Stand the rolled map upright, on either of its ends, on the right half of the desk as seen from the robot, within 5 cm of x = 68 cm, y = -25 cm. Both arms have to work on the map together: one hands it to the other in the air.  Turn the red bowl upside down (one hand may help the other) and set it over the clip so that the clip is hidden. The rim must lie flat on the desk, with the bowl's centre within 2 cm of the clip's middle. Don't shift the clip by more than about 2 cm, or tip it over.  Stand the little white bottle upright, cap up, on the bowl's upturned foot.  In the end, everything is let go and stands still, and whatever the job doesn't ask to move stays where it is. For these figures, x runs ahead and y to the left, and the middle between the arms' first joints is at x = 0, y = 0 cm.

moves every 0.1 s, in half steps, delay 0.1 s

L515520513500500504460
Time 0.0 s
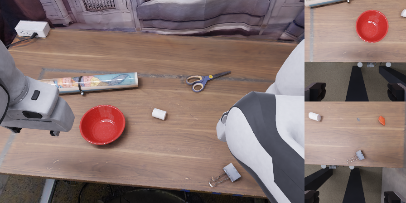C555 R555625304500600497600500494078e546538191 L430626314499600499599501490078e420538201

L532538525501500510460
L547558538501500514471
L558576546499498516493
L560584551497498518508
L546568542497498514500
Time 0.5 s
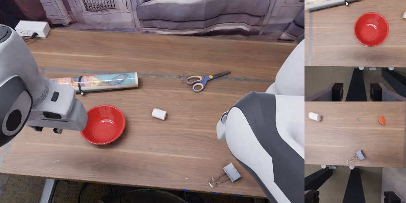C555 R555625304500600497600500494078e546538191 L436631318494600501599506490033e423535207

L546564546497500516500
L546564550499500516500
L553568554501500518500
L544558545499498514500
L544564549499498514500
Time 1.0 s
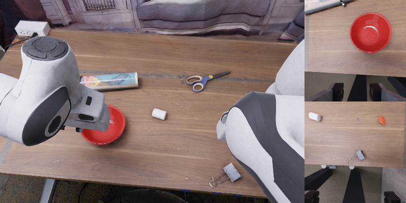C555 R555625304500600497600500494078e546538191 L445642325485599502598515490032e427532224

L544566553499498514500
L549574558499498516500
L542562549499498512500
L546568550499498512500
L548570552501498512500
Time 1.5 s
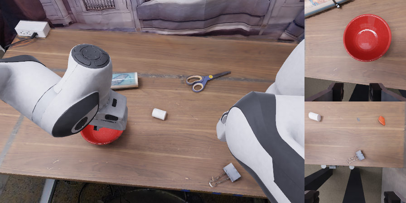C555 R555625304500600497600500494078e546538191 L453651331476597502597524491032e430532241

L553576558501498514500
L544564549501498510500
L548568548499498510500
L550572550499498512500
L552570548499498514500
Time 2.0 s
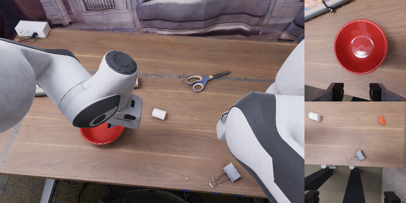C555 R555625304500600497600500494078e546538191 L460661339469595503595531491032e433536258

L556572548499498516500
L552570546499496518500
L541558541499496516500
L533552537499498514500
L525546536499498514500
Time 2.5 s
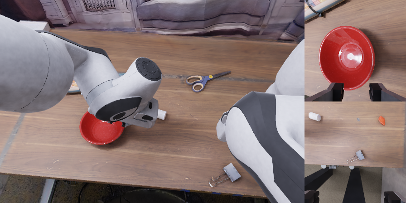C555 R555625304500600497600500494078e546538191 L469671345463593504592537492032e436542273

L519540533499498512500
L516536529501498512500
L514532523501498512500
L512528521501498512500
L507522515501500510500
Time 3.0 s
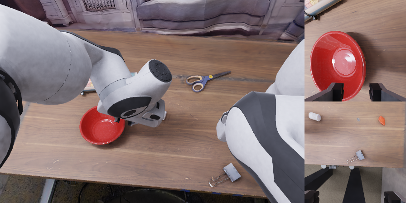C555 R555625304500600497600500494078e546538191 L473676349459591503591541493032e439547280

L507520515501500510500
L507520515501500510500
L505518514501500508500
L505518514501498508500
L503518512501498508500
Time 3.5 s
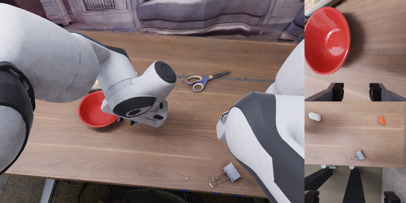C555 R555625304500600497600500494078e546538191 L475678350458591503590542493032e441550282

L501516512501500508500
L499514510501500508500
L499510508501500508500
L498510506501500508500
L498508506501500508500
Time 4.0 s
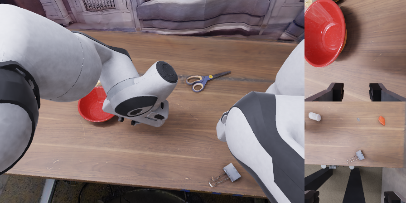C555 R555625304500600497600500494078e546538191 L475679351457590503590543493032e442551284

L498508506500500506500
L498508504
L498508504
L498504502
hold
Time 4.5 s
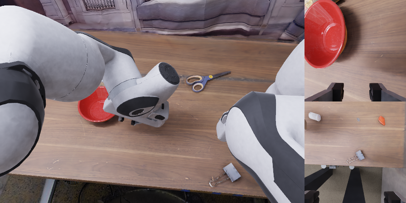C555 R555625304500600497600500494078e546538191 L475680352455589503589545493032e443552284

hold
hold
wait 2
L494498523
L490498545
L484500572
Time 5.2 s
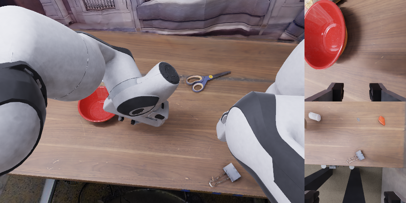C555 R555625304500600497600500494078e546538191 L475680353455589503589545493032e443552285

L479504590
L479508592
L481510592
L483512588
L485522563
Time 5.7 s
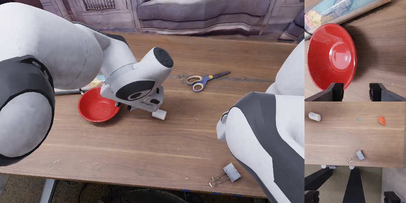C555 R555625304500600497600500494078e546538191 L471679367454589505589546495032e442557290

L485532539
L484542519
L481548510
L479552510
L479554512
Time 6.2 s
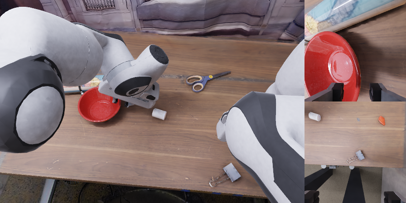C555 R555625304500600497600500494078e546538191 L467685373453588503588548494032e443562294

L481552512502504494500
L483548511502502494500
L487538511502502494500
L493530511501502492500
L499520512503502492500
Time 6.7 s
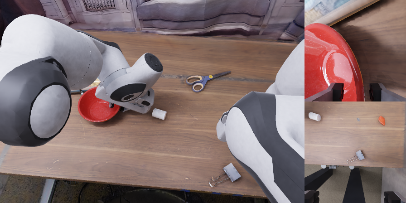C555 R555625304500600497600500494078e546538191 L463692373452587502587548493032e443566297

L501512510503500492500
L503508510503500492500
L503506510501500492500
L503506508501500492500
L503508508502500494500
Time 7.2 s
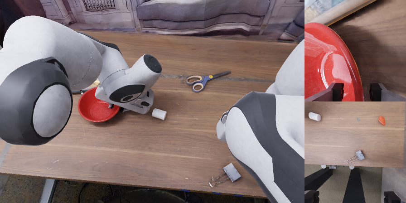C555 R555625304500600497600500494078e546538191 L463693373452588503587548493032e442566298

L502508506502500494500
L502506504
L502504502500502498468
L502500500500502498468
L504498498500502500484
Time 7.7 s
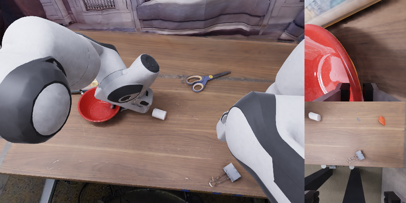C555 R555625304500600497600500494078e546538191 L463695374454589504589546494011e442567299

L504500498498500500494
L504500496498500500494
L502500496498500500494
L502470496497500492494
L502442496497500484494
L502414496496500476494
L497392492496500470494
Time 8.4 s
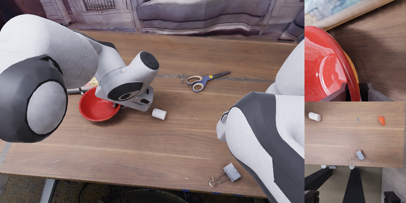C555 R555625304500600497600500494078e546538191 L464692375458591504590542493006e440565298

L491380487498500470494
L486400481498500478494
L488400475498502478494
L494402470496502476494
L500396470496502472494
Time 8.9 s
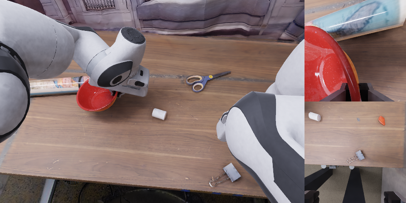C555 R555625304500600497600500494078e546538191 L465676377473596503596527493006e433556291

L496412474496500478494
L505412467498500472494
L517414459497500466494
L520422454497502466494
R513494513 L534430445497502464494
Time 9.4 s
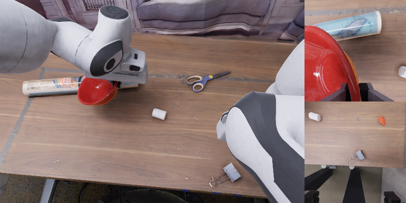C555 R555625304500600497600500494078e546538191 L468661376492600500599508493006e429548283

R528490528 L547442436497502462494
R533488531 L545458438497502468494
R545488540 L551472434499500468494
R552488546 L555480431499500466494
R554488548 L555486431499500466494
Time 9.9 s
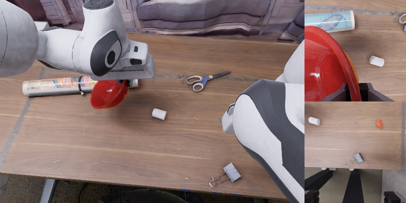C555 R559623308500600499600500493078e547537194 L479652368516599498598484493006e427543276

R552488550 L556488429499500466494
R550490548 L560488429499500466494
R546492542 L557490433499500468494
R541494537 L557490433499500468494
R537494533 L559492433501498468494
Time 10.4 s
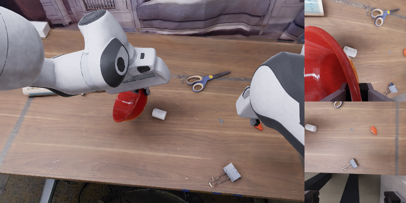C555 R567620315499600499600501493078e548534202 L493651358540592495591460493006e427541272

R532494529 L555492435501498468494
R530494524 L557494433501498468494
R528496520 L559494433499500468494
R525496516 L553496438500500470494
R521498514 L557496439499498468494
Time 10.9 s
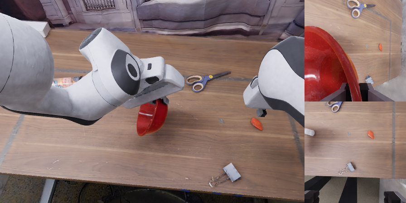C555 R571619320499600499600501493078e549533207 L508649348561579494579439494006e428540271

R519498511 L561498439499498466494
R519500509 L560502443499498468494
R517500507 L564506443499498466494
R516500505 L566508443499498464494
R516500505 L564508447499500466494
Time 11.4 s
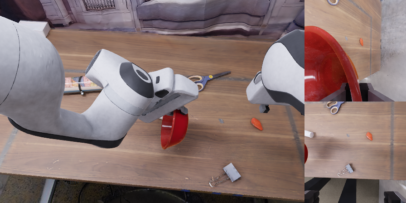C555 R573618322499600499600501493078e549532210 L521646337577564493563423495006e427541271

R514500503 L566508445497500464494
R512500501 L568508444497498464494
R510502499 L568506448497498464494
R510502497 L572504448497498462494
R508502497 L576502450497498460494
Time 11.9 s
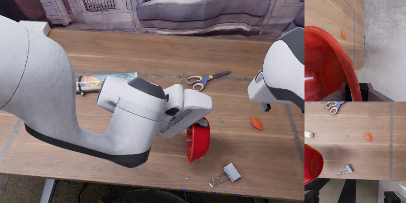C555 R574618323500600499600500493078e549532211 L534645327589545493545411496006e425545278

R506500498 L576502452495500460494
L582502447495500458494
L586500447495500458494
L580502449497498460494
L582510449497498460494
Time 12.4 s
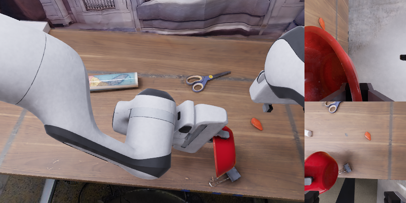C555 R575618323500600497600500494078e549532211 L547643317597523492523403498006e424552288

L582516449497498458494
L573520456495498464494
L559548465496496470494
L548566476496496476494
L535564485497496482494
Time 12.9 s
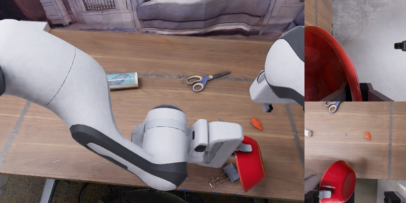C555 R575618322500600497600500494078e549532211 L560645308600501490501400500006e428563298

L523566490499496488494
L516560495499496492494
L512552495
L510546495
L509540493
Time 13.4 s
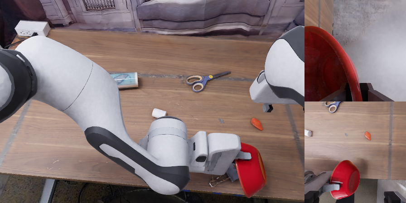C555 R575618322500600497600500494078e549532211 L562655308600496492496400502006e431573304

L509534491
L509528489
L507526489
L507526489
L505524490
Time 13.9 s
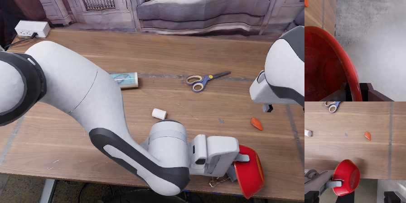C555 R575618322500600497600500494078e549532211 L563659308600496493496400502006e432576306

L505522490
L505522490
L505518490
L505514490
L507512489
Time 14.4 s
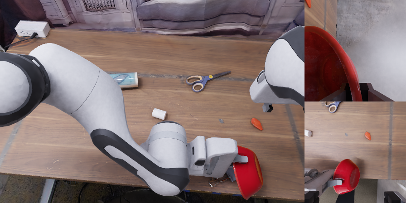C555 R575618322500600497600500494078e549532211 L563661308600496493496400502006e433577306

L505510490
L505510490
L503506492
L502502498
hold
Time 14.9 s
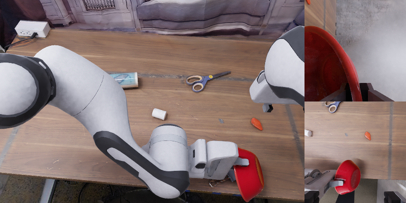C555 R575618322500600497600500494078e549532211 L563663307600495492495400501006e435578307

hold
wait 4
L498504498
L498508498
L500512498
L500514496
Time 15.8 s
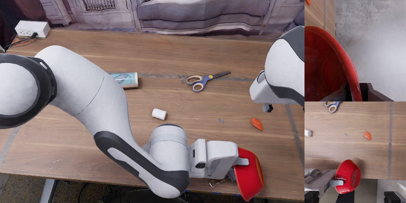C555 R575618322500600497600500494078e549532211 L563663307600495492495400501006e435578307

L502516496
L504518496
L504518498
L506518500
L506518500
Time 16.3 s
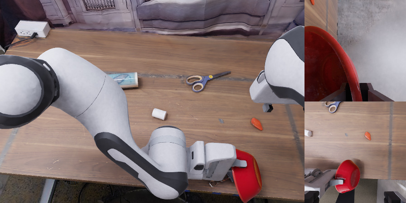C555 R575618322500600497600500494078e549532211 L563665307600495492495400501006e435580307

L504522500
L504528500
L502532498
L500500500500500500494
hold
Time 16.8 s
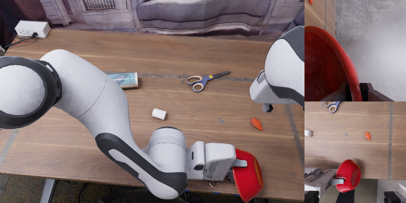C555 R575618322500600497600500494078e549532211 L563666307599493492493400501006e436581308

hold
hold
L496502498500500500514
L492504499500500500508
L486504499500500500518
L482502499500500500507
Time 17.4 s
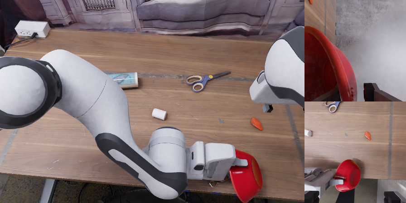C555 R575618322500600497600500494078e549532211 L563666307599492492493400501018e436581308

L476500500492500503520
L472500502484502505514
L468500505471502510521
L468498507461504515513
L471500510455504520522
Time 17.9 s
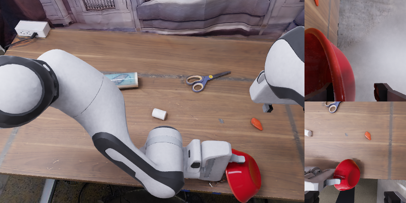C555 R575618322500600497600500494078e549532211 L561667308600493493494401509048e434581308

L473502510452504524512
L475502512450504526519
L479504514448502528511
L479510514448500530507
L481518514448500532500
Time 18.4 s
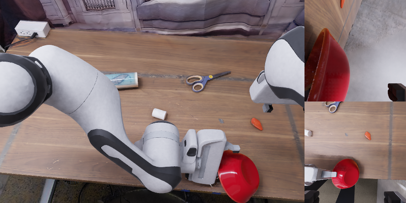C555 R575618322500600497600500494078e549532211 L558668312600502493504407537078e432579307

L481524516448498532500
L483528515448496532500
L485530515448494532500
L487532515448492532500
L487534513448490532500
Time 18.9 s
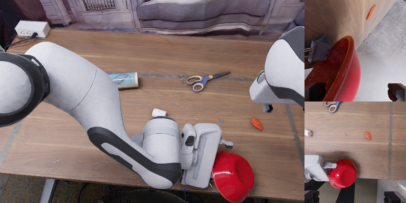C555 R574618322500600497600500494078e549532211 L554674315599516493516425564078e432577306

L489536513448490532500
L487540511450488532500
L487542511450486532500
L485544511450484532500
L485546511450484532500
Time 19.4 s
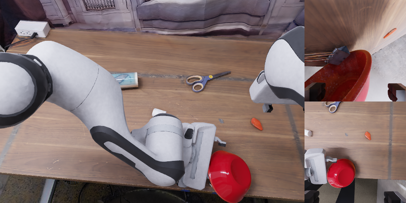C555 R574618322500600497600500494078e549532211 L551680317595529493521452585078e434577306

L483546509452482530500
L483548509452480528500
L483548507454478528500
L485548507456478528500
L484546505460480525500
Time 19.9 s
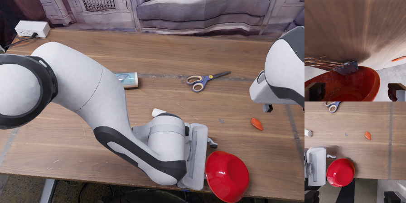C555 R574618322500600497600500494078e549532211 L548687318591542493516480597078e435578307

L484542505462480525500
L486538505474486522500
L486534505484490521500
L482530503491494519500
L478526504495496514500
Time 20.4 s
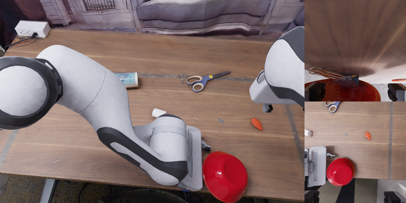C555 R574618322500600497600500494078e549532211 L545693319586550493509498600078e436581308

L472522504495498512500
L466518505497498510500
L462514501497498508500
L458508499496498506500
L456504498496498506500
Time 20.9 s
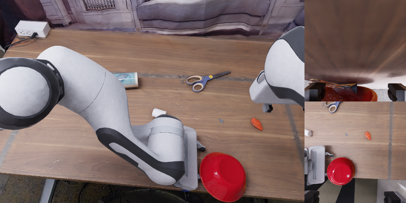C555 R574618322500600497600500494078e549532211 L541696320585553493509499600078e436581308

L454500498496498504500
L452496496
L450494496
L444478497
L438462497
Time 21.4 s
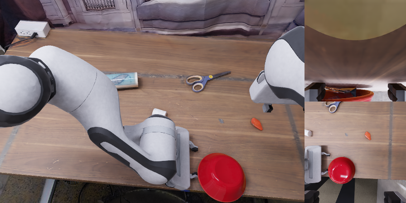C555 R574618322500600497600500494078e549532211 L535698321584554494508499600078e432580308

L437426495
L443394493
L455368488
L463358483496500506500
L468374478497502508500
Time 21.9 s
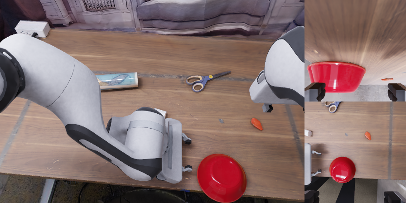C555 R574618322500600497600500494078e549532211 L529684324585552494507499600078e425570303

L468396476497502508500
L470436478497500508500
L470468480497500508500
L474490482496498506500
L479498484496498504500
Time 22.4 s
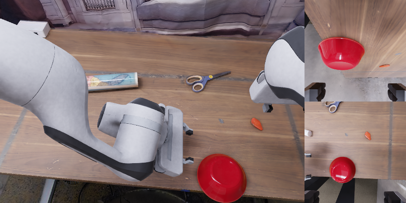C555 R574618322500600497600500494078e549532211 L527669323584553494509498600078e424555292

L483500487
L483498489
L487496493
L492496495
L496496496
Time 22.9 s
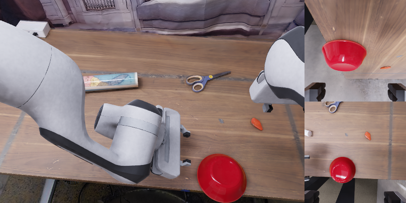C555 R574618322500600497600500494078e549532211 L525669321584554493508500600078e423554290

hold
hold
hold
hold
hold
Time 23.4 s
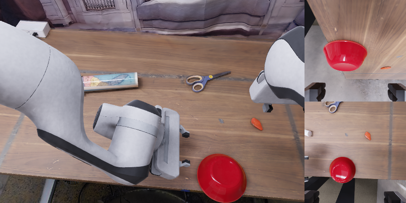C555 R574618322500600497600500494078e549532211 L524668321583555493508500600078e423553289

R485512511502492502484 L478502520498498506500
R472526520504482504484 L453502538499498512500
R458538529506474505500 L430504554499498518500
R453546534507468507507 L417506561502498522500
R453548538507466507500 L412506559502498524500
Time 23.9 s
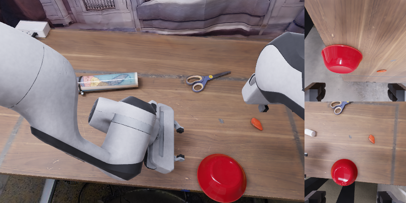C555 R570621325500600501600500501062e550532212 L519668326581559495506501600078e422551287

R466540531504474506500 L431504542502500520500
R467538533504474506500 L433502542500502520500
R465540533507472507500 L431502544500502520500
R459542537507468507500 L424502550500500522500
R468538531504472506500 L437504541499500518500
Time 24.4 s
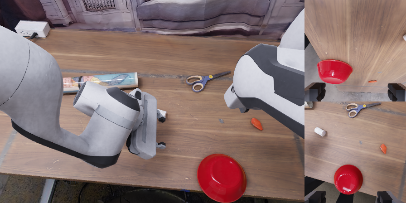C555 R562627330496600505598503518062e551531218 L505669336574568496504502600078e422548283

R469540533504472506500 L437504541500500520500
R467542535507470507500 L435504545500502522500
R461544537507468507500 L428504552500502524500
R469538533504474506500 L443502545499502518500
R469540533506472505500 L444500551501500518500
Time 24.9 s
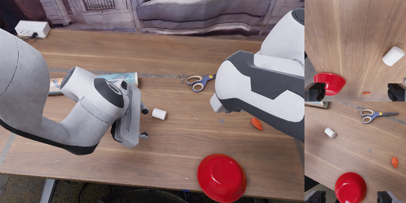C555 R555633335492599508594505533062e551531224 L493670343566575497502503600078e422545280

R467542537507470507500 L442500555502500520500
R461546541507468507500 L435502563500500522500
R471540534504474506500 L446500554499500518500
R471540538506472505500 L444500557499500516500
R467540545506470505500 L441502559501500518500
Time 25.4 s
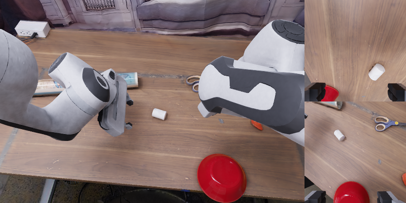C555 R546641340487598511587506549062e550532232 L479670352556583498500503600078e422545279

R464542549508468505500 L433504564502500522500
R471536544506474504500 L446504554501500518500
R468540547506472504500 L446504556499500518500
R466542549506470505500 L443506559499500518500
R458546552506468505500 L435506567500500522500
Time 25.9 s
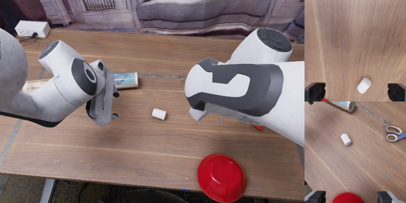C555 R539647345482597514578506562062e548533240 L467670361547588499497503600078e422545279

R468540547506474505500 L447508558499502518500
R466542549506472504500 L445510563499502518500
R464544549506470505500 L443516565499500518500
R458546554508468505500 L434518572498500522500
R464540547506474505500 L447520564497500518500
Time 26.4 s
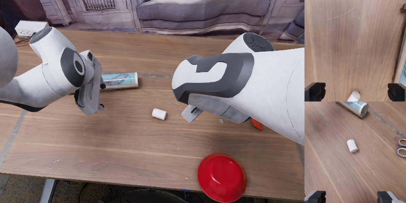C555 R532653350476596514566505575062e545535249 L454668369537593500495502600078e421546280

R464544549506472505500 L445520567499500518500
R462548549508470505500 L442522571500500520500
R456550554510468505500 L434522576500500522500
R466546549508474505500 L445520567497502518500
R466552549506476505500 L443520569498502520500
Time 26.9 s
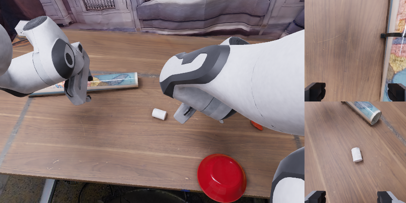C555 R524659355471595515553503585062e542539258 L442668378526596500493502600078e421549284

R466558549506476505500 L440522571498502522500
R464566551506474505500 L432522578500500524500
R464574549506478505500 L426522580500500524500
R468576547506482505500 L428522578500500524500
R477566542504486504500 L443522567498502520500
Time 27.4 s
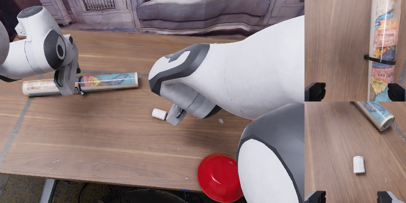C555 R516668360468594514541501591062e540544267 L429668387516599500491501600078e420553288

R483560537502490504500 L455522562497502518500
R487552533502494504500 L462522557499502516500
R490544529502496504500 L468520553499502516500
R492540527 L470520547499502516500
R494536525 L473520542499502514500
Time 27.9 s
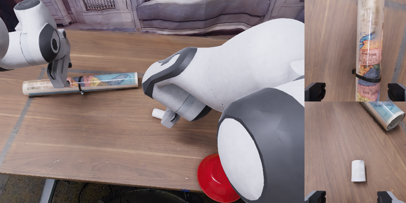C555 R512677363467593513538501593062e539550274 L420669394509600500489501599078e420557293

R496532522 L477518538499504514500
R498528522 L483518534499504512500
R500526520 L484518531499504512500
R500526520 L484518531499504512500
R500524520 L486518529499504510500
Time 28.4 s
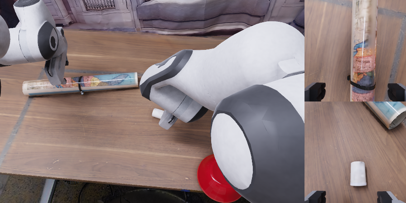C555 R510680363467593513538501593062e538552277 L417669397505600500489501599078e420559294

R500522520 L488518529499502510500
R500522520 L488516529499502510500
R501520518 L490516527501504510500
R503518518 L492516525501504510500
R503514518 L496516520501504510500
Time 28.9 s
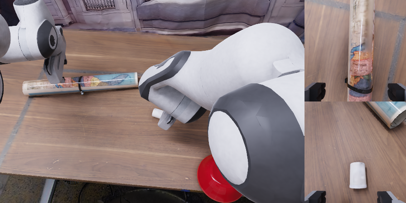C555 R510682364467593513538501593062e538553278 L415669399504600499489501599078e420560295

R503512518 L496516520501504508500
R503512516 L496516520501504508500
R503512516 L496516520501504508500
R505512514 L497516518501502508500
R503510510 L499512514
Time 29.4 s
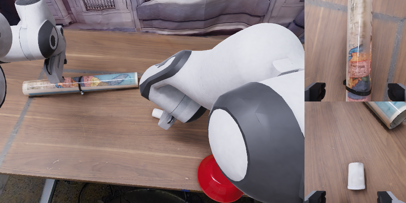C555 R510683365466593513537500593062e538554279 L415670400502600499490501599078e420561296

R500506506 L501508510
L498502504
R496498498
R498496498 L498496498
R500496496 L500496496
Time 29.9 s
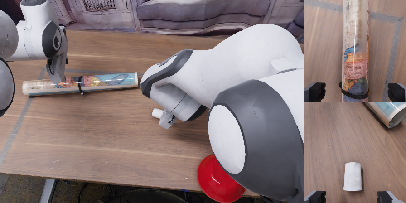C555 R510684366465593513537500593062e539556281 L415672402500600500490500600078e421563298

R502496496 L500496496
R502496496 L502496496
R502496496 L502498496
R502496496 L502498496
R502496496 L502498496
R502496496 L502498496
R502496496 L502498496
R502496496 L502498496
R502496496 L502498496
R502498496 L502498496
R502498496 L502498496
R502500496 L502498496
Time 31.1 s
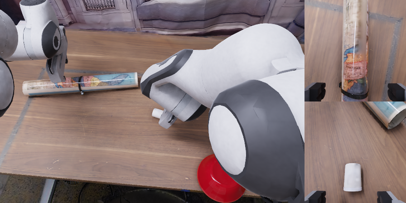C555 R510684366465593514536500593062e539555281 L414672402500600500490500599078e421563298

L500500496
hold
hold
hold
hold
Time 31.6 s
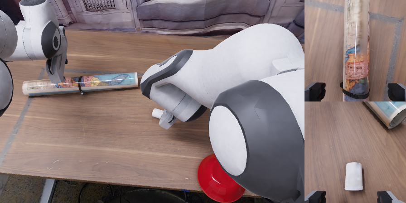C555 R510684366465593513536500593062e539555281 L415671401500600499490501599078e421562298

hold
R496510502
R490522505
R483536507
R477550510
R469560517
R466566523
R466566529
R468564531
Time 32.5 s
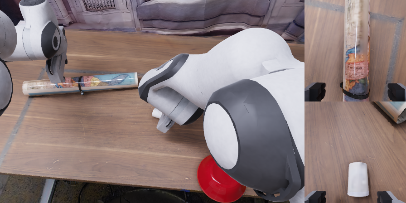C555 R508690365465593511536503593062e538558283 L414671401500600499490501599078e421562298

R472554530506500500500
R476544528506500500500
R482532526506500500500
R484522523506500500500
R488518521506500500500
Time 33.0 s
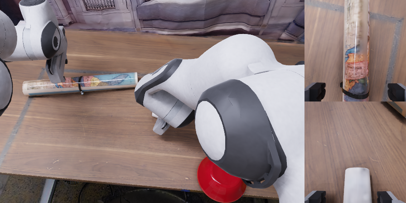C555 R505696366465593511536503593062e537563287 L414671401500600500490500599078e421562298

R487516519506500500500
R487516517506500500500
R487516517
R489516515
R493514511
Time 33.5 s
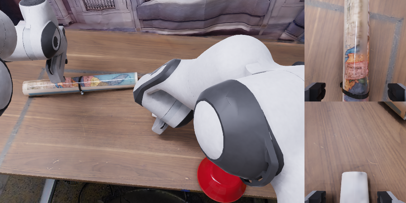C555 R504697368465593513537501593062e536564288 L414671401500600500490500599078e421562298

R498508506502500500495
R500502504500500500495
R502498502500500500494
R502494500500500500494
R502496498500500500494
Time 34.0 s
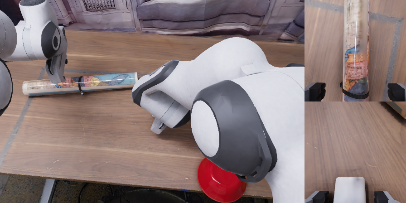C555 R503698369465593514537500593050e536567290 L414671401500600500490500599078e421562298

R502496496500500500494
R502496496500500500495
R502496496500500500495
R507470493492506499494
R511442491484512499494
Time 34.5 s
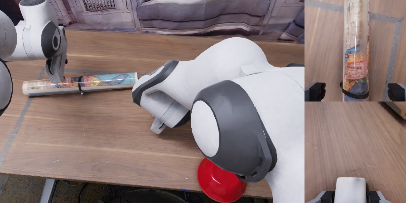C555 R503698369465593514537500593036e536566289 L414671401500600500490500599078e421562298

R521402486472522498494
R526368480464530497495
R531364467457536495495
R536374455455538494507
R541412440453538492500
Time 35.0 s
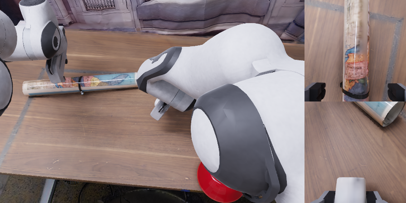C555 R506684370465594505548513587032e535558283 L414671401500600500490500599078e421562298

R547444432453538492500
R548472426451538490500
R548488426451538490500
R548492426453538490500
R546490428453540490500
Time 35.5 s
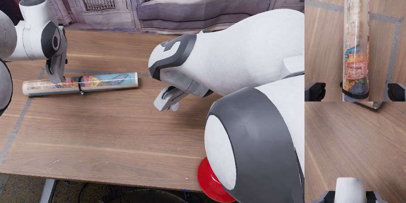C555 R513673361466593486568535565032e537551276 L414671401500600500490500599078e421562298

R547486430453540490500
R547484430453538490500
R549482430453538492500
R551482430453538492500
R551482430453538492500
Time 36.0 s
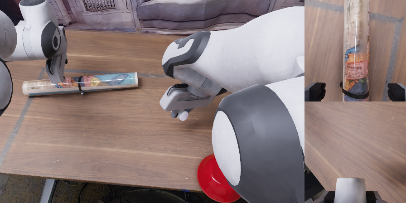C555 R520672351462588470581547535032e539550275 L414671401500600500490500599078e421562298

R551482430453538492500
R549482432453538492500
R547482432453540492500
R547480432453540492500
R545480432453540494500
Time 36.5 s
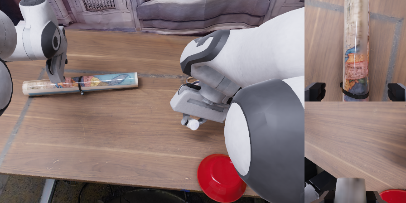C555 R528671341456579456587550503032e542550275 L414671401500600500490500599078e421562298

R543480432453540494500
R543480434454542496500
R541480435454542496500
R541480435452542496500
R541480435451540494500
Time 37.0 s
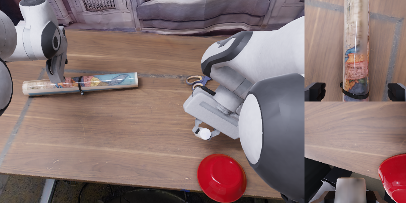C555 R535670331446567449584544469032e546550275 L414671401500600500490500599078e421562298

R539482437451540494500
R539484437451540494500
R539484439452540496500
R539484439452540496500
R539486439452540496500
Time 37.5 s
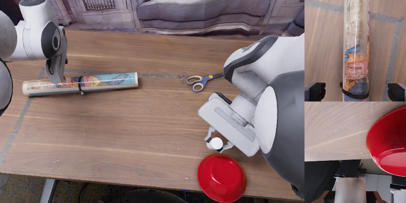C555 R542667321435554446574530440032e550549275 L414671401500600500490500599078e421562298

R537486441452540496500
R536488443454538496500
R532496447457534495500
R528504452460532497500
R519520462468524499500
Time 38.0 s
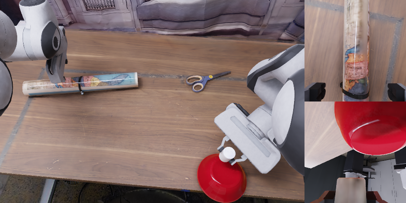C555 R549666313424543451559511420033e554550275 L414671401500600500490500599078e421562298

R512532471476516500500
R508534479480510500500
R505534486484506499500
R503530492488504499500
R506526496490502499500
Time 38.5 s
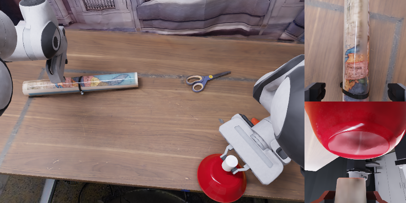C555 R551672309420538454551503414033e556552278 L414671401500600500490500599078e421562298

R506520500494502498500
R506520502
R506520502
R506518500
R506518500
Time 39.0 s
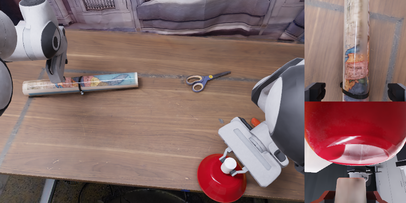C555 R551675308420538454550502414033e556555280 L414671401500600500490500599078e421562298

R504518500
R504514500
R504512500
R504508500
R504506500
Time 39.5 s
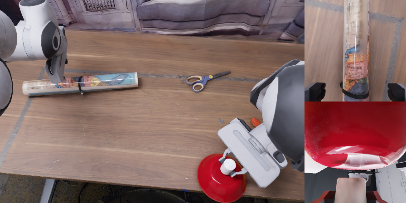C555 R551677308420538454550501414033e556556281 L414671401500600500490500599078e421562298

R504506500
R504506500
R504506500
R504504500
hold
hold
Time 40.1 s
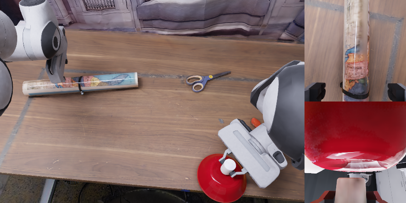C555 R551678308419537454550501413033e557556282 L414671401500600500490500599078e421562298

hold
hold
hold
hold
hold
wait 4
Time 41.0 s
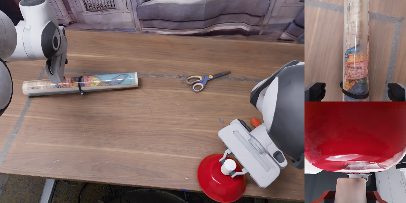C555 R551678308420537453550500414033e557557282 L414671401500600500490500599078e421562298

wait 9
R498500498
R498504498
R498508498
R496512496
R498514496
R498518496
R500522496
R500528496
R502532496
R502536498
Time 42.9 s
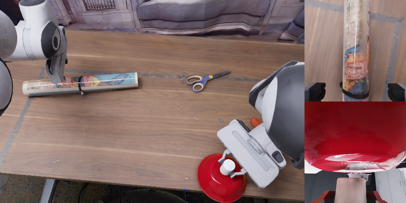C555 R551678308420537453551500414033e557557283 L414671401500600500490500599078e421562298

R502538500
R502538502
R502538504
R502540506
R500500500500500500500
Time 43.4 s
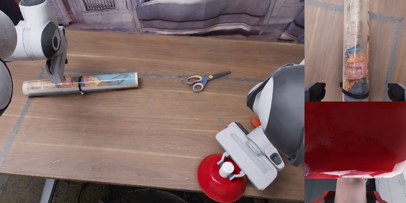C555 R551680307420536452551498414033e557558284 L414671401500600500490500599078e421562298

hold
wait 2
R500500500500500500534
R500500500500500500534
R500500500500500500523
hold
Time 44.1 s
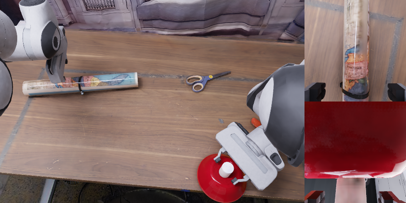C555 R551680307420536452551499414066e557558284 L414671401500600500490500599078e421562298

hold
hold
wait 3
R510488505
R519476511
R534442519
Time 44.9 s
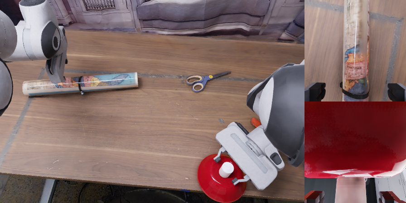C555 R551680307420536451552498414066e557558283 L414671401500600500490500599078e421562298

R546414524
R544396523502502500512
R535388517502504500512
R521420508502504500507
R510454501
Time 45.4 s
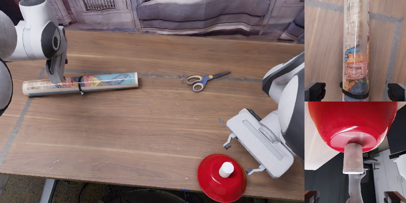C555 R557665312420536451552498415078e559553278 L414671401500600500490500599078e421562298

R504486496
R501502492
R499508490
R502506494
R502506498
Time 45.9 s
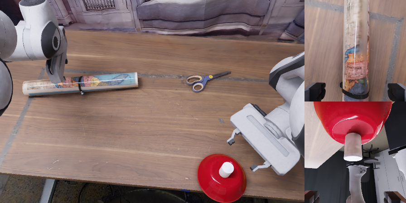C555 R558660311420536452551498414078e559550274 L414671401500600500490500599078e421562298

R502504502
R500504504
R498504504
R498504504
R498504504
R498504504
R498504504
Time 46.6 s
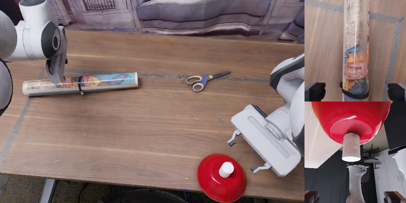C555 R558660311420535452551498414078e559550274 L414671401500600500490500599078e421562298

R500502504
R500502504
R500502504
R500500504
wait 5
L502514500
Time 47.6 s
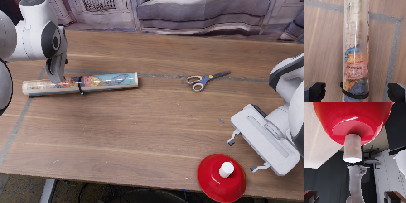C555 R558661311420536452551499414078e559550274 L414672401500600500490500599078e421563298

L500528500
L500546500
L500558502500502500500
L500566502
L500570504
L500568506
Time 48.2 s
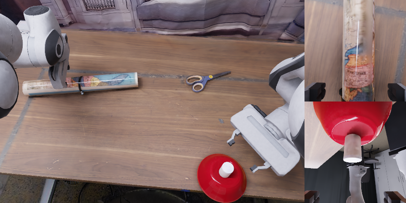C555 R558661311420536452551499414078e559550274 L414680400500600498491502600078e421566300

L500566506
L501558508
L501550508
L501538508
L501526508
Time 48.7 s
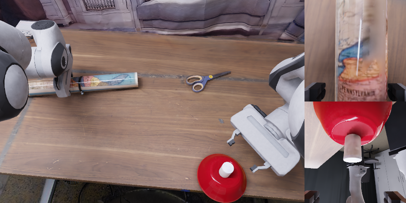C555 R558661311420536452551499414078e559550274 L414692400500600498491502600078e420572304

L501514508
L503506508
L502500506
L502500506
L502500504
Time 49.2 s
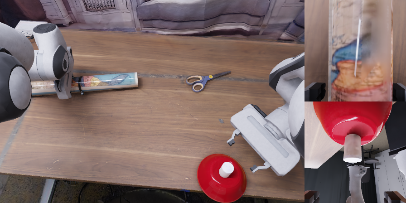C555 R558661311420536452551499414078e559550274 L414694400500600498491502600078e420574306

hold
hold
hold
L500500500500500500495
L500500500500500500495
L500500498500500500490
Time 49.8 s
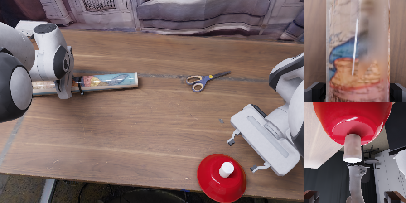C555 R558661311420536452551499414078e559550274 L414694401500600499491501600072e421575306

L500500500500500500490
R495490512500504502500 L500470500502500494490
R490480525498510504500 L500442500501500490490
R485470537498516506500 L500412498501500484495
R484462545498518506500 L500390496501500482490
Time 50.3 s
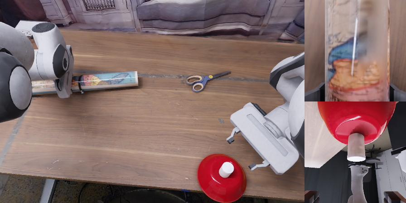C555 R557660314418535455548500413078e559550274 L415692402502600501491500600056e420574305

R484458547499520508500 L501378488498502478495
R489464535498516506500 L503400482497502482495
R487460535499516508500 L516404475496502478495
R485456537499518508500 L528408470496502476505
R483450543497522510500 L539402467496502472500
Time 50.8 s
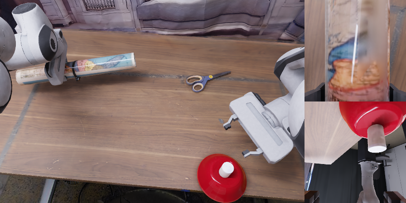C555 R554655322412532464539502408078e559550274 L414676405512599503491498600055e417566300

R489458533498518506500 L531418467496502478500
R489454535499518508500 L547426464496502474500
R485450539499520508500 L563436461495502468500
R483446543499522510500 L577440458497502464500
R482444548499524510500 L587448457497502462500
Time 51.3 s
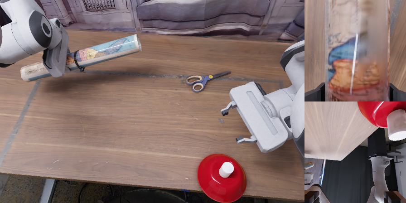C555 R550649331407528475527503404078e559549273 L423664404528596505490498599055e415560296

R480442548499524512500 L591452457497504462500
R480442548497524512500 L593458454499504462500
R480444548497524512500 L595460456499504464500
R480444550497524510500 L597460456499504464500
R482444550499524510500 L595458456499504464500
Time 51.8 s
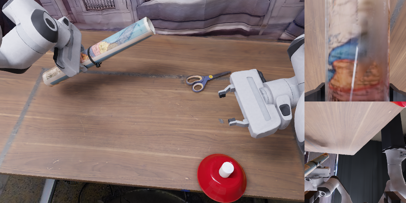C555 R546641341403521489512504401078e559548272 L440659401550586506489499599055e415558293

R482446550499524508500 L595458458499504464500
R482448550499526508500 L593458458501504464500
R482450550499526508500 L593458458501504464500
R482450550499526508500 L593458458501504464500
R482450550496526506500 L593458458501504464500
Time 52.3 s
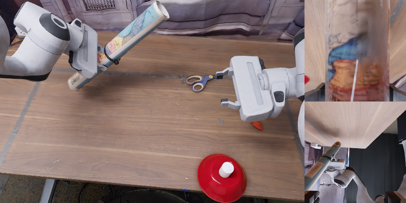C555 R543633351401514502498505400078e558546270 L457655398567574508489500599055e415557292

R482452548496526506500 L593458460501504464500
R481454544496524506500 L593460460501504462500
R481456540498524506500 L595460462503506462500
R481458538498522506500 L593464464503506462500
R481462534496522504500 L596464466503506462500
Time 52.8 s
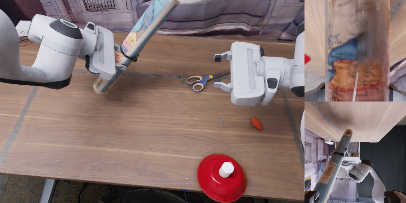C555 R540625362402508518482504402078e557545268 L476649394583554510488500599055e415557292

R480466530496520504500 L596464468503506460500
R482466526496518504500 L596464470503506460500
R484468523496518504500 L596464470503506460500
R486470521496518504500 L596462470503506458500
R489474517496516502500 L584462473503508462500
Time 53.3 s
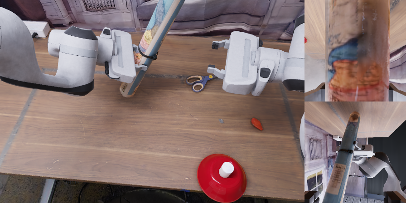C555 R537619370404504528472503404078e556544266 L494646391593535512487500599055e415559294

R489476515496514502500 L580462477503508462500
R489476513496514502500 L575460482505506463500
R491480509496512500500 L559462487504506470500
R491482507496510500500 L553462490504504472500
R492482505496510500500 L548464492504504474500
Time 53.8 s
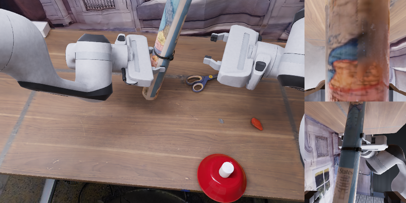C555 R535616374406501535465502406078e555543265 L507643388598518511488501599055e415563298

R492484505498508500500 L544464492504506476500
R494484502498508500500 L540466493504506478500
R494486502496508500500 L534466493504506480500
R494486502496508500500 L532468493505506482500
R496488498496506500500 L526468494503506484500
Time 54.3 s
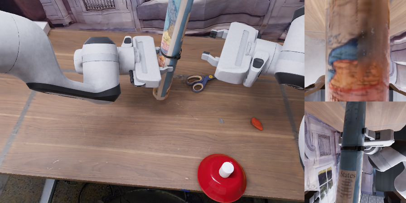C555 R534614376407500538462501407078e554543265 L513642387599509512488502599055e415566300

R496488498498506500500 L526468494503506486500
R496488500498506500500 L528468494503504486500
R494488500498506500500 L527468492503504486500
R494488500496506498500 L527468492503506486500
R494490498496506498500 L523470492503506488500
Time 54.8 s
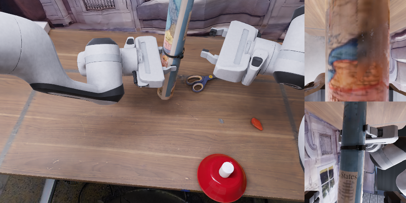C555 R534613377408499539461501408078e554542265 L516641387599505512488502599055e415567301

R496490498496506498500 L520472494503506490500
R498490496 L516472495503506490500
R498492494 L513472493503506490500
R498492494 L513472493503506490500
R497494492 L513472493503506492500
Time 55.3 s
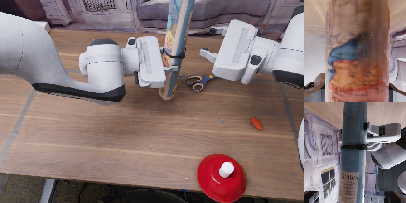C555 R534613378409500540460500409078e554542264 L517641387599504512488502599055e415568301

R499496490 L512476495504504494500
R501498492 L506484496502502496500
R504500494 L500492498
R504502498 L496498498
R504502500 L494500498
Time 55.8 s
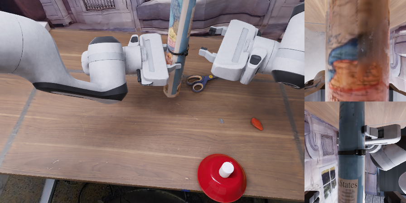C555 R533612377409501542458499409078e554541262 L519637386600500510490501600055e415568301

L496502496
L500502496
L502502494
L502502494
L502502496
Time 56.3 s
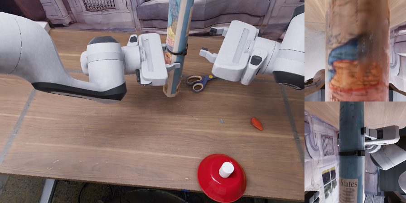C555 R533612377409501542458499409078e554541262 L518637386599499510490501599055e414568301

L500502496
L500502496
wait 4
R487500509 L498500500500502500508
R475500514
R458500523
R448504530
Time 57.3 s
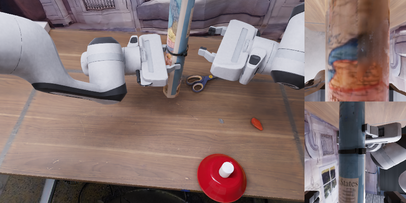C555 R533612377409500542458499409078e554541262 L519638386600500510490501600056e414568301

R439506537
R435510539
R437510541500500498500
R439510541
R447510538
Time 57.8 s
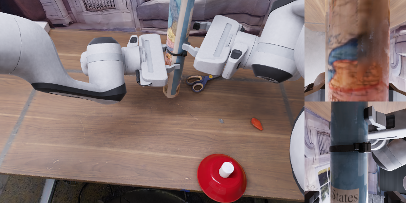C555 R521611382409499541459499409078e551542264 L518637386600500509491501600056e414568301

R451510536498500498500
R462510531
R472510526
R484508519
R491508515
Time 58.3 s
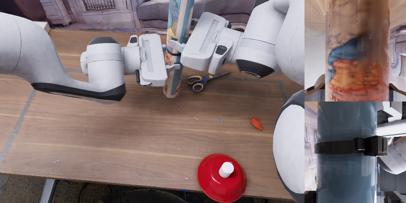C555 R514611386409498541459500409078e549543267 L518637386600499509491501600056e414568301

R495508512
R495508512
R495506512
R495506510
R495504506
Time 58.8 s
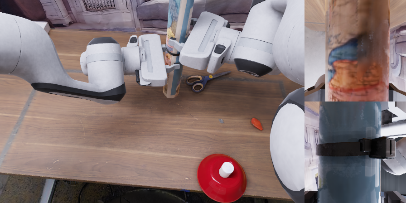C555 R513612387409499541459499409078e549544267 L518637386600500509491501600056e414568301

R498502504
R502500502500500500495
R504500500500500500495
R504500498500500500495
R502500498500500502495
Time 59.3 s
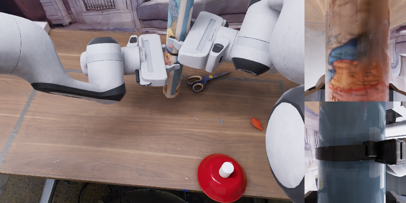C555 R513612388409500542458499409070e548544268 L518637386600499509491501600056e414568301

R500500496500500502495
R500500496500500502495
R502500496500500500495
R502500496500500500495
R502500496500500500495
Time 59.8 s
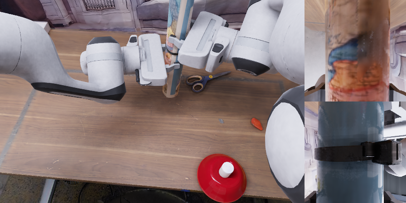C555 R513612388409500542458499409059e548544268 L518637386600500509491502600056e414568301

R502500496500500500495
R500500496500500500495 L478500496502500500522
R500500496500500500495 L453500494502500500522
R520500498500500500495 L423500490502498502513
R536498501500498500495 L399500488
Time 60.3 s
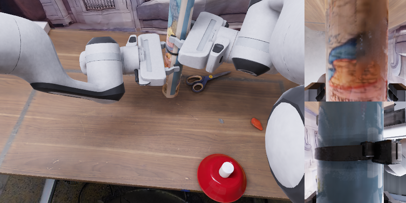C555 R513612388409500542458498409055e548544268 L516637386600499509491501600079e413568301

R550496502502498500508 L390498481
R569500505 L394484474
R583504507 L401472472
R593506511 L407462471
R569504512 L434470473
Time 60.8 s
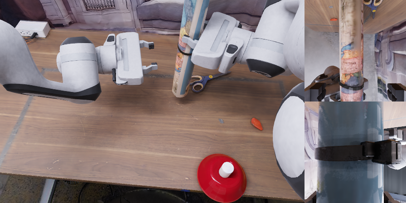C555 R522613388410499544456499410055e550545269 L500636387600498510490500600077e407565297

R567508515500494500500 L450468474496500506500
R568510519500494500500 L462468475496500504500
R580514520500492498500 L464464475
R564510517500492498500 L468474478
R570512518500492498500 L474484480
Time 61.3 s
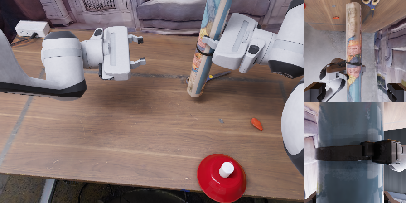C555 R538615390410499544456499410055e555548272 L491629385600498509491500600077e405559292

R572514520500494498500 L482494481
R568514519500494498500 L487500483
R572516518500494498500 L489504485
R570518516500492500500 L489504485
R555514516500492500500 L489502487
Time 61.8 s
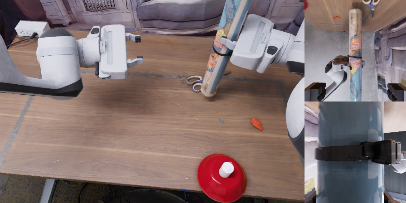C555 R551617392410500544456500410055e560551276 L490627384600499509491500600077e405557290

R545518514500492500500 L491498491
R537520513500492498500 L496496496
R529518512500492498500 L502496500
R523520510500492498500 L504496502
R517518507500494498500 L504498502
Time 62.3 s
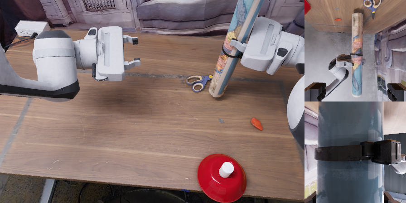C555 R559621394410500544456499410055e563556280 L488627383600500509491501600077e405555288

R512518505500494500500 L502500504
R510512503502494500500
R508512503502494500500 L500502504
R508512503502494500500 L500502504
R506512502502494498500 L500502504
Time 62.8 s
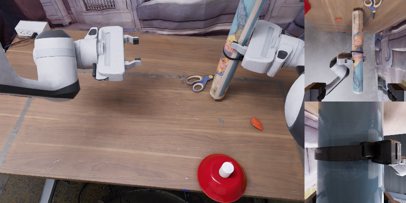C555 R560624394410500544456498410055e564558282 L488627383600500509491501600077e405555288

R506512502504494498500 L500502504
R506508502504494498500 L502502504
R506504502504494498500
R506502502504494500500
R504500500504494500500
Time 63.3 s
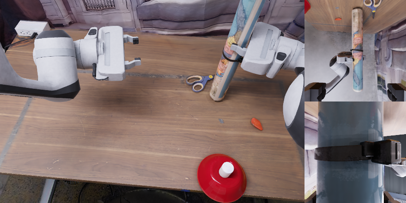C555 R561626394410501544456498410055e564559283 L488627383600500509491501600077e405555288

R504500500504494500500
R506498502504494498500
R504500502504496498500
hold
hold
hold
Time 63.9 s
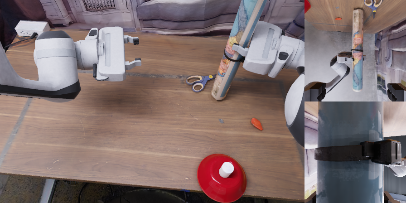C555 R562626394409501542458500409055e565559283 L489627383600499509491501600077e405555288

hold
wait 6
R500502498
R500508498502500500500
R500512498
R500516500502500498500
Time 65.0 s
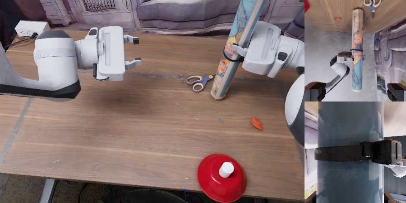C555 R561626395409500541459500409056e565560283 L489627383600500510490501600077e405555288

R500520500
R500520500
R500520500
R500520500
R500500500
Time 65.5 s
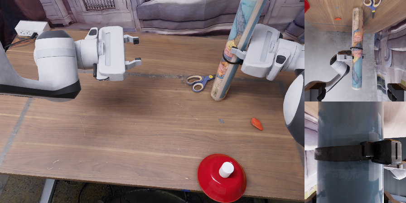C555 R561629394409501541459501409056e566561284 L489627383600500510490501600077e405555288

R500500500
hold
hold
R500498500500500500514
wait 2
R500500500500500500495
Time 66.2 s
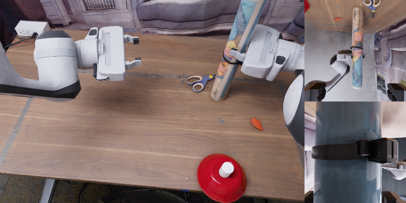C555 R561629394409501541459501409070e566561284 L489627383600500510490501600077e405555288

R500500498500500500508
R500500498500500500513
R517500491500500500509
R535500483
R554500474
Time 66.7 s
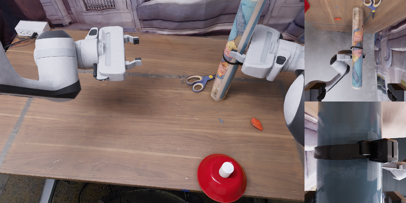C555 R562630394409501541459501409079e567561284 L489627383600500510490501600077e405555288

R568498468
R575494464
R575490464
R572464466
R566440469
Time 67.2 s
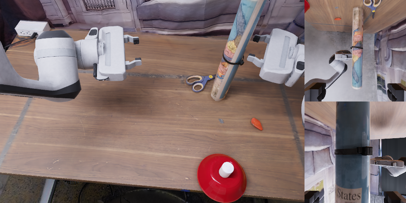C555 R575629388409500542458501409078e572561282 L489627383600500510490501600077e405555288

R552426476
R539422481
R519444486
R505468492
R500488494
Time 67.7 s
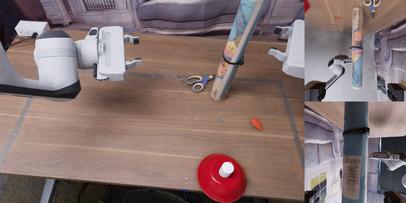C555 R584617384409500542458504409078e574558278 L489627383600500510490501600077e405555288

R498500496
R498502496
R498502496
hold
hold
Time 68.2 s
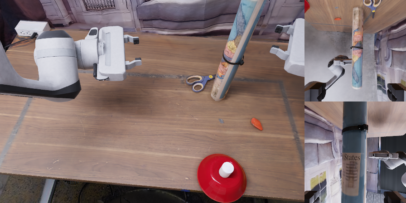C555 R584617384409501541459502409078e574557277 L489627383600500510490501600077e405555288

hold
hold
hold
hold
hold
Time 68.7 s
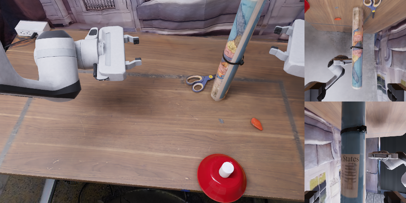C555 R584617384409501541459501409078e573557278 L489627383600500510490501600077e405555288

hold
hold
hold
hold
hold
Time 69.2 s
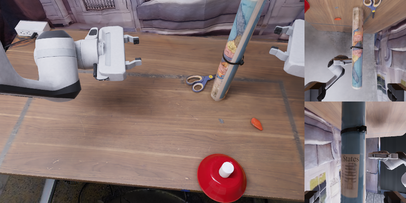C555 R584617384409501541459501409078e573557278 L489627383600500510490501600077e405555288

hold
hold
hold
hold
hold
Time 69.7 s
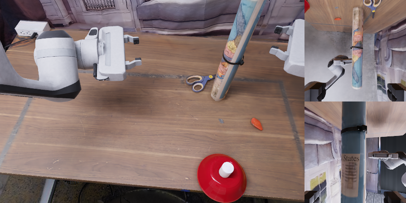C555 R584617384409501541459501409078e573557278 L489627383600500510490501600077e405555288

done
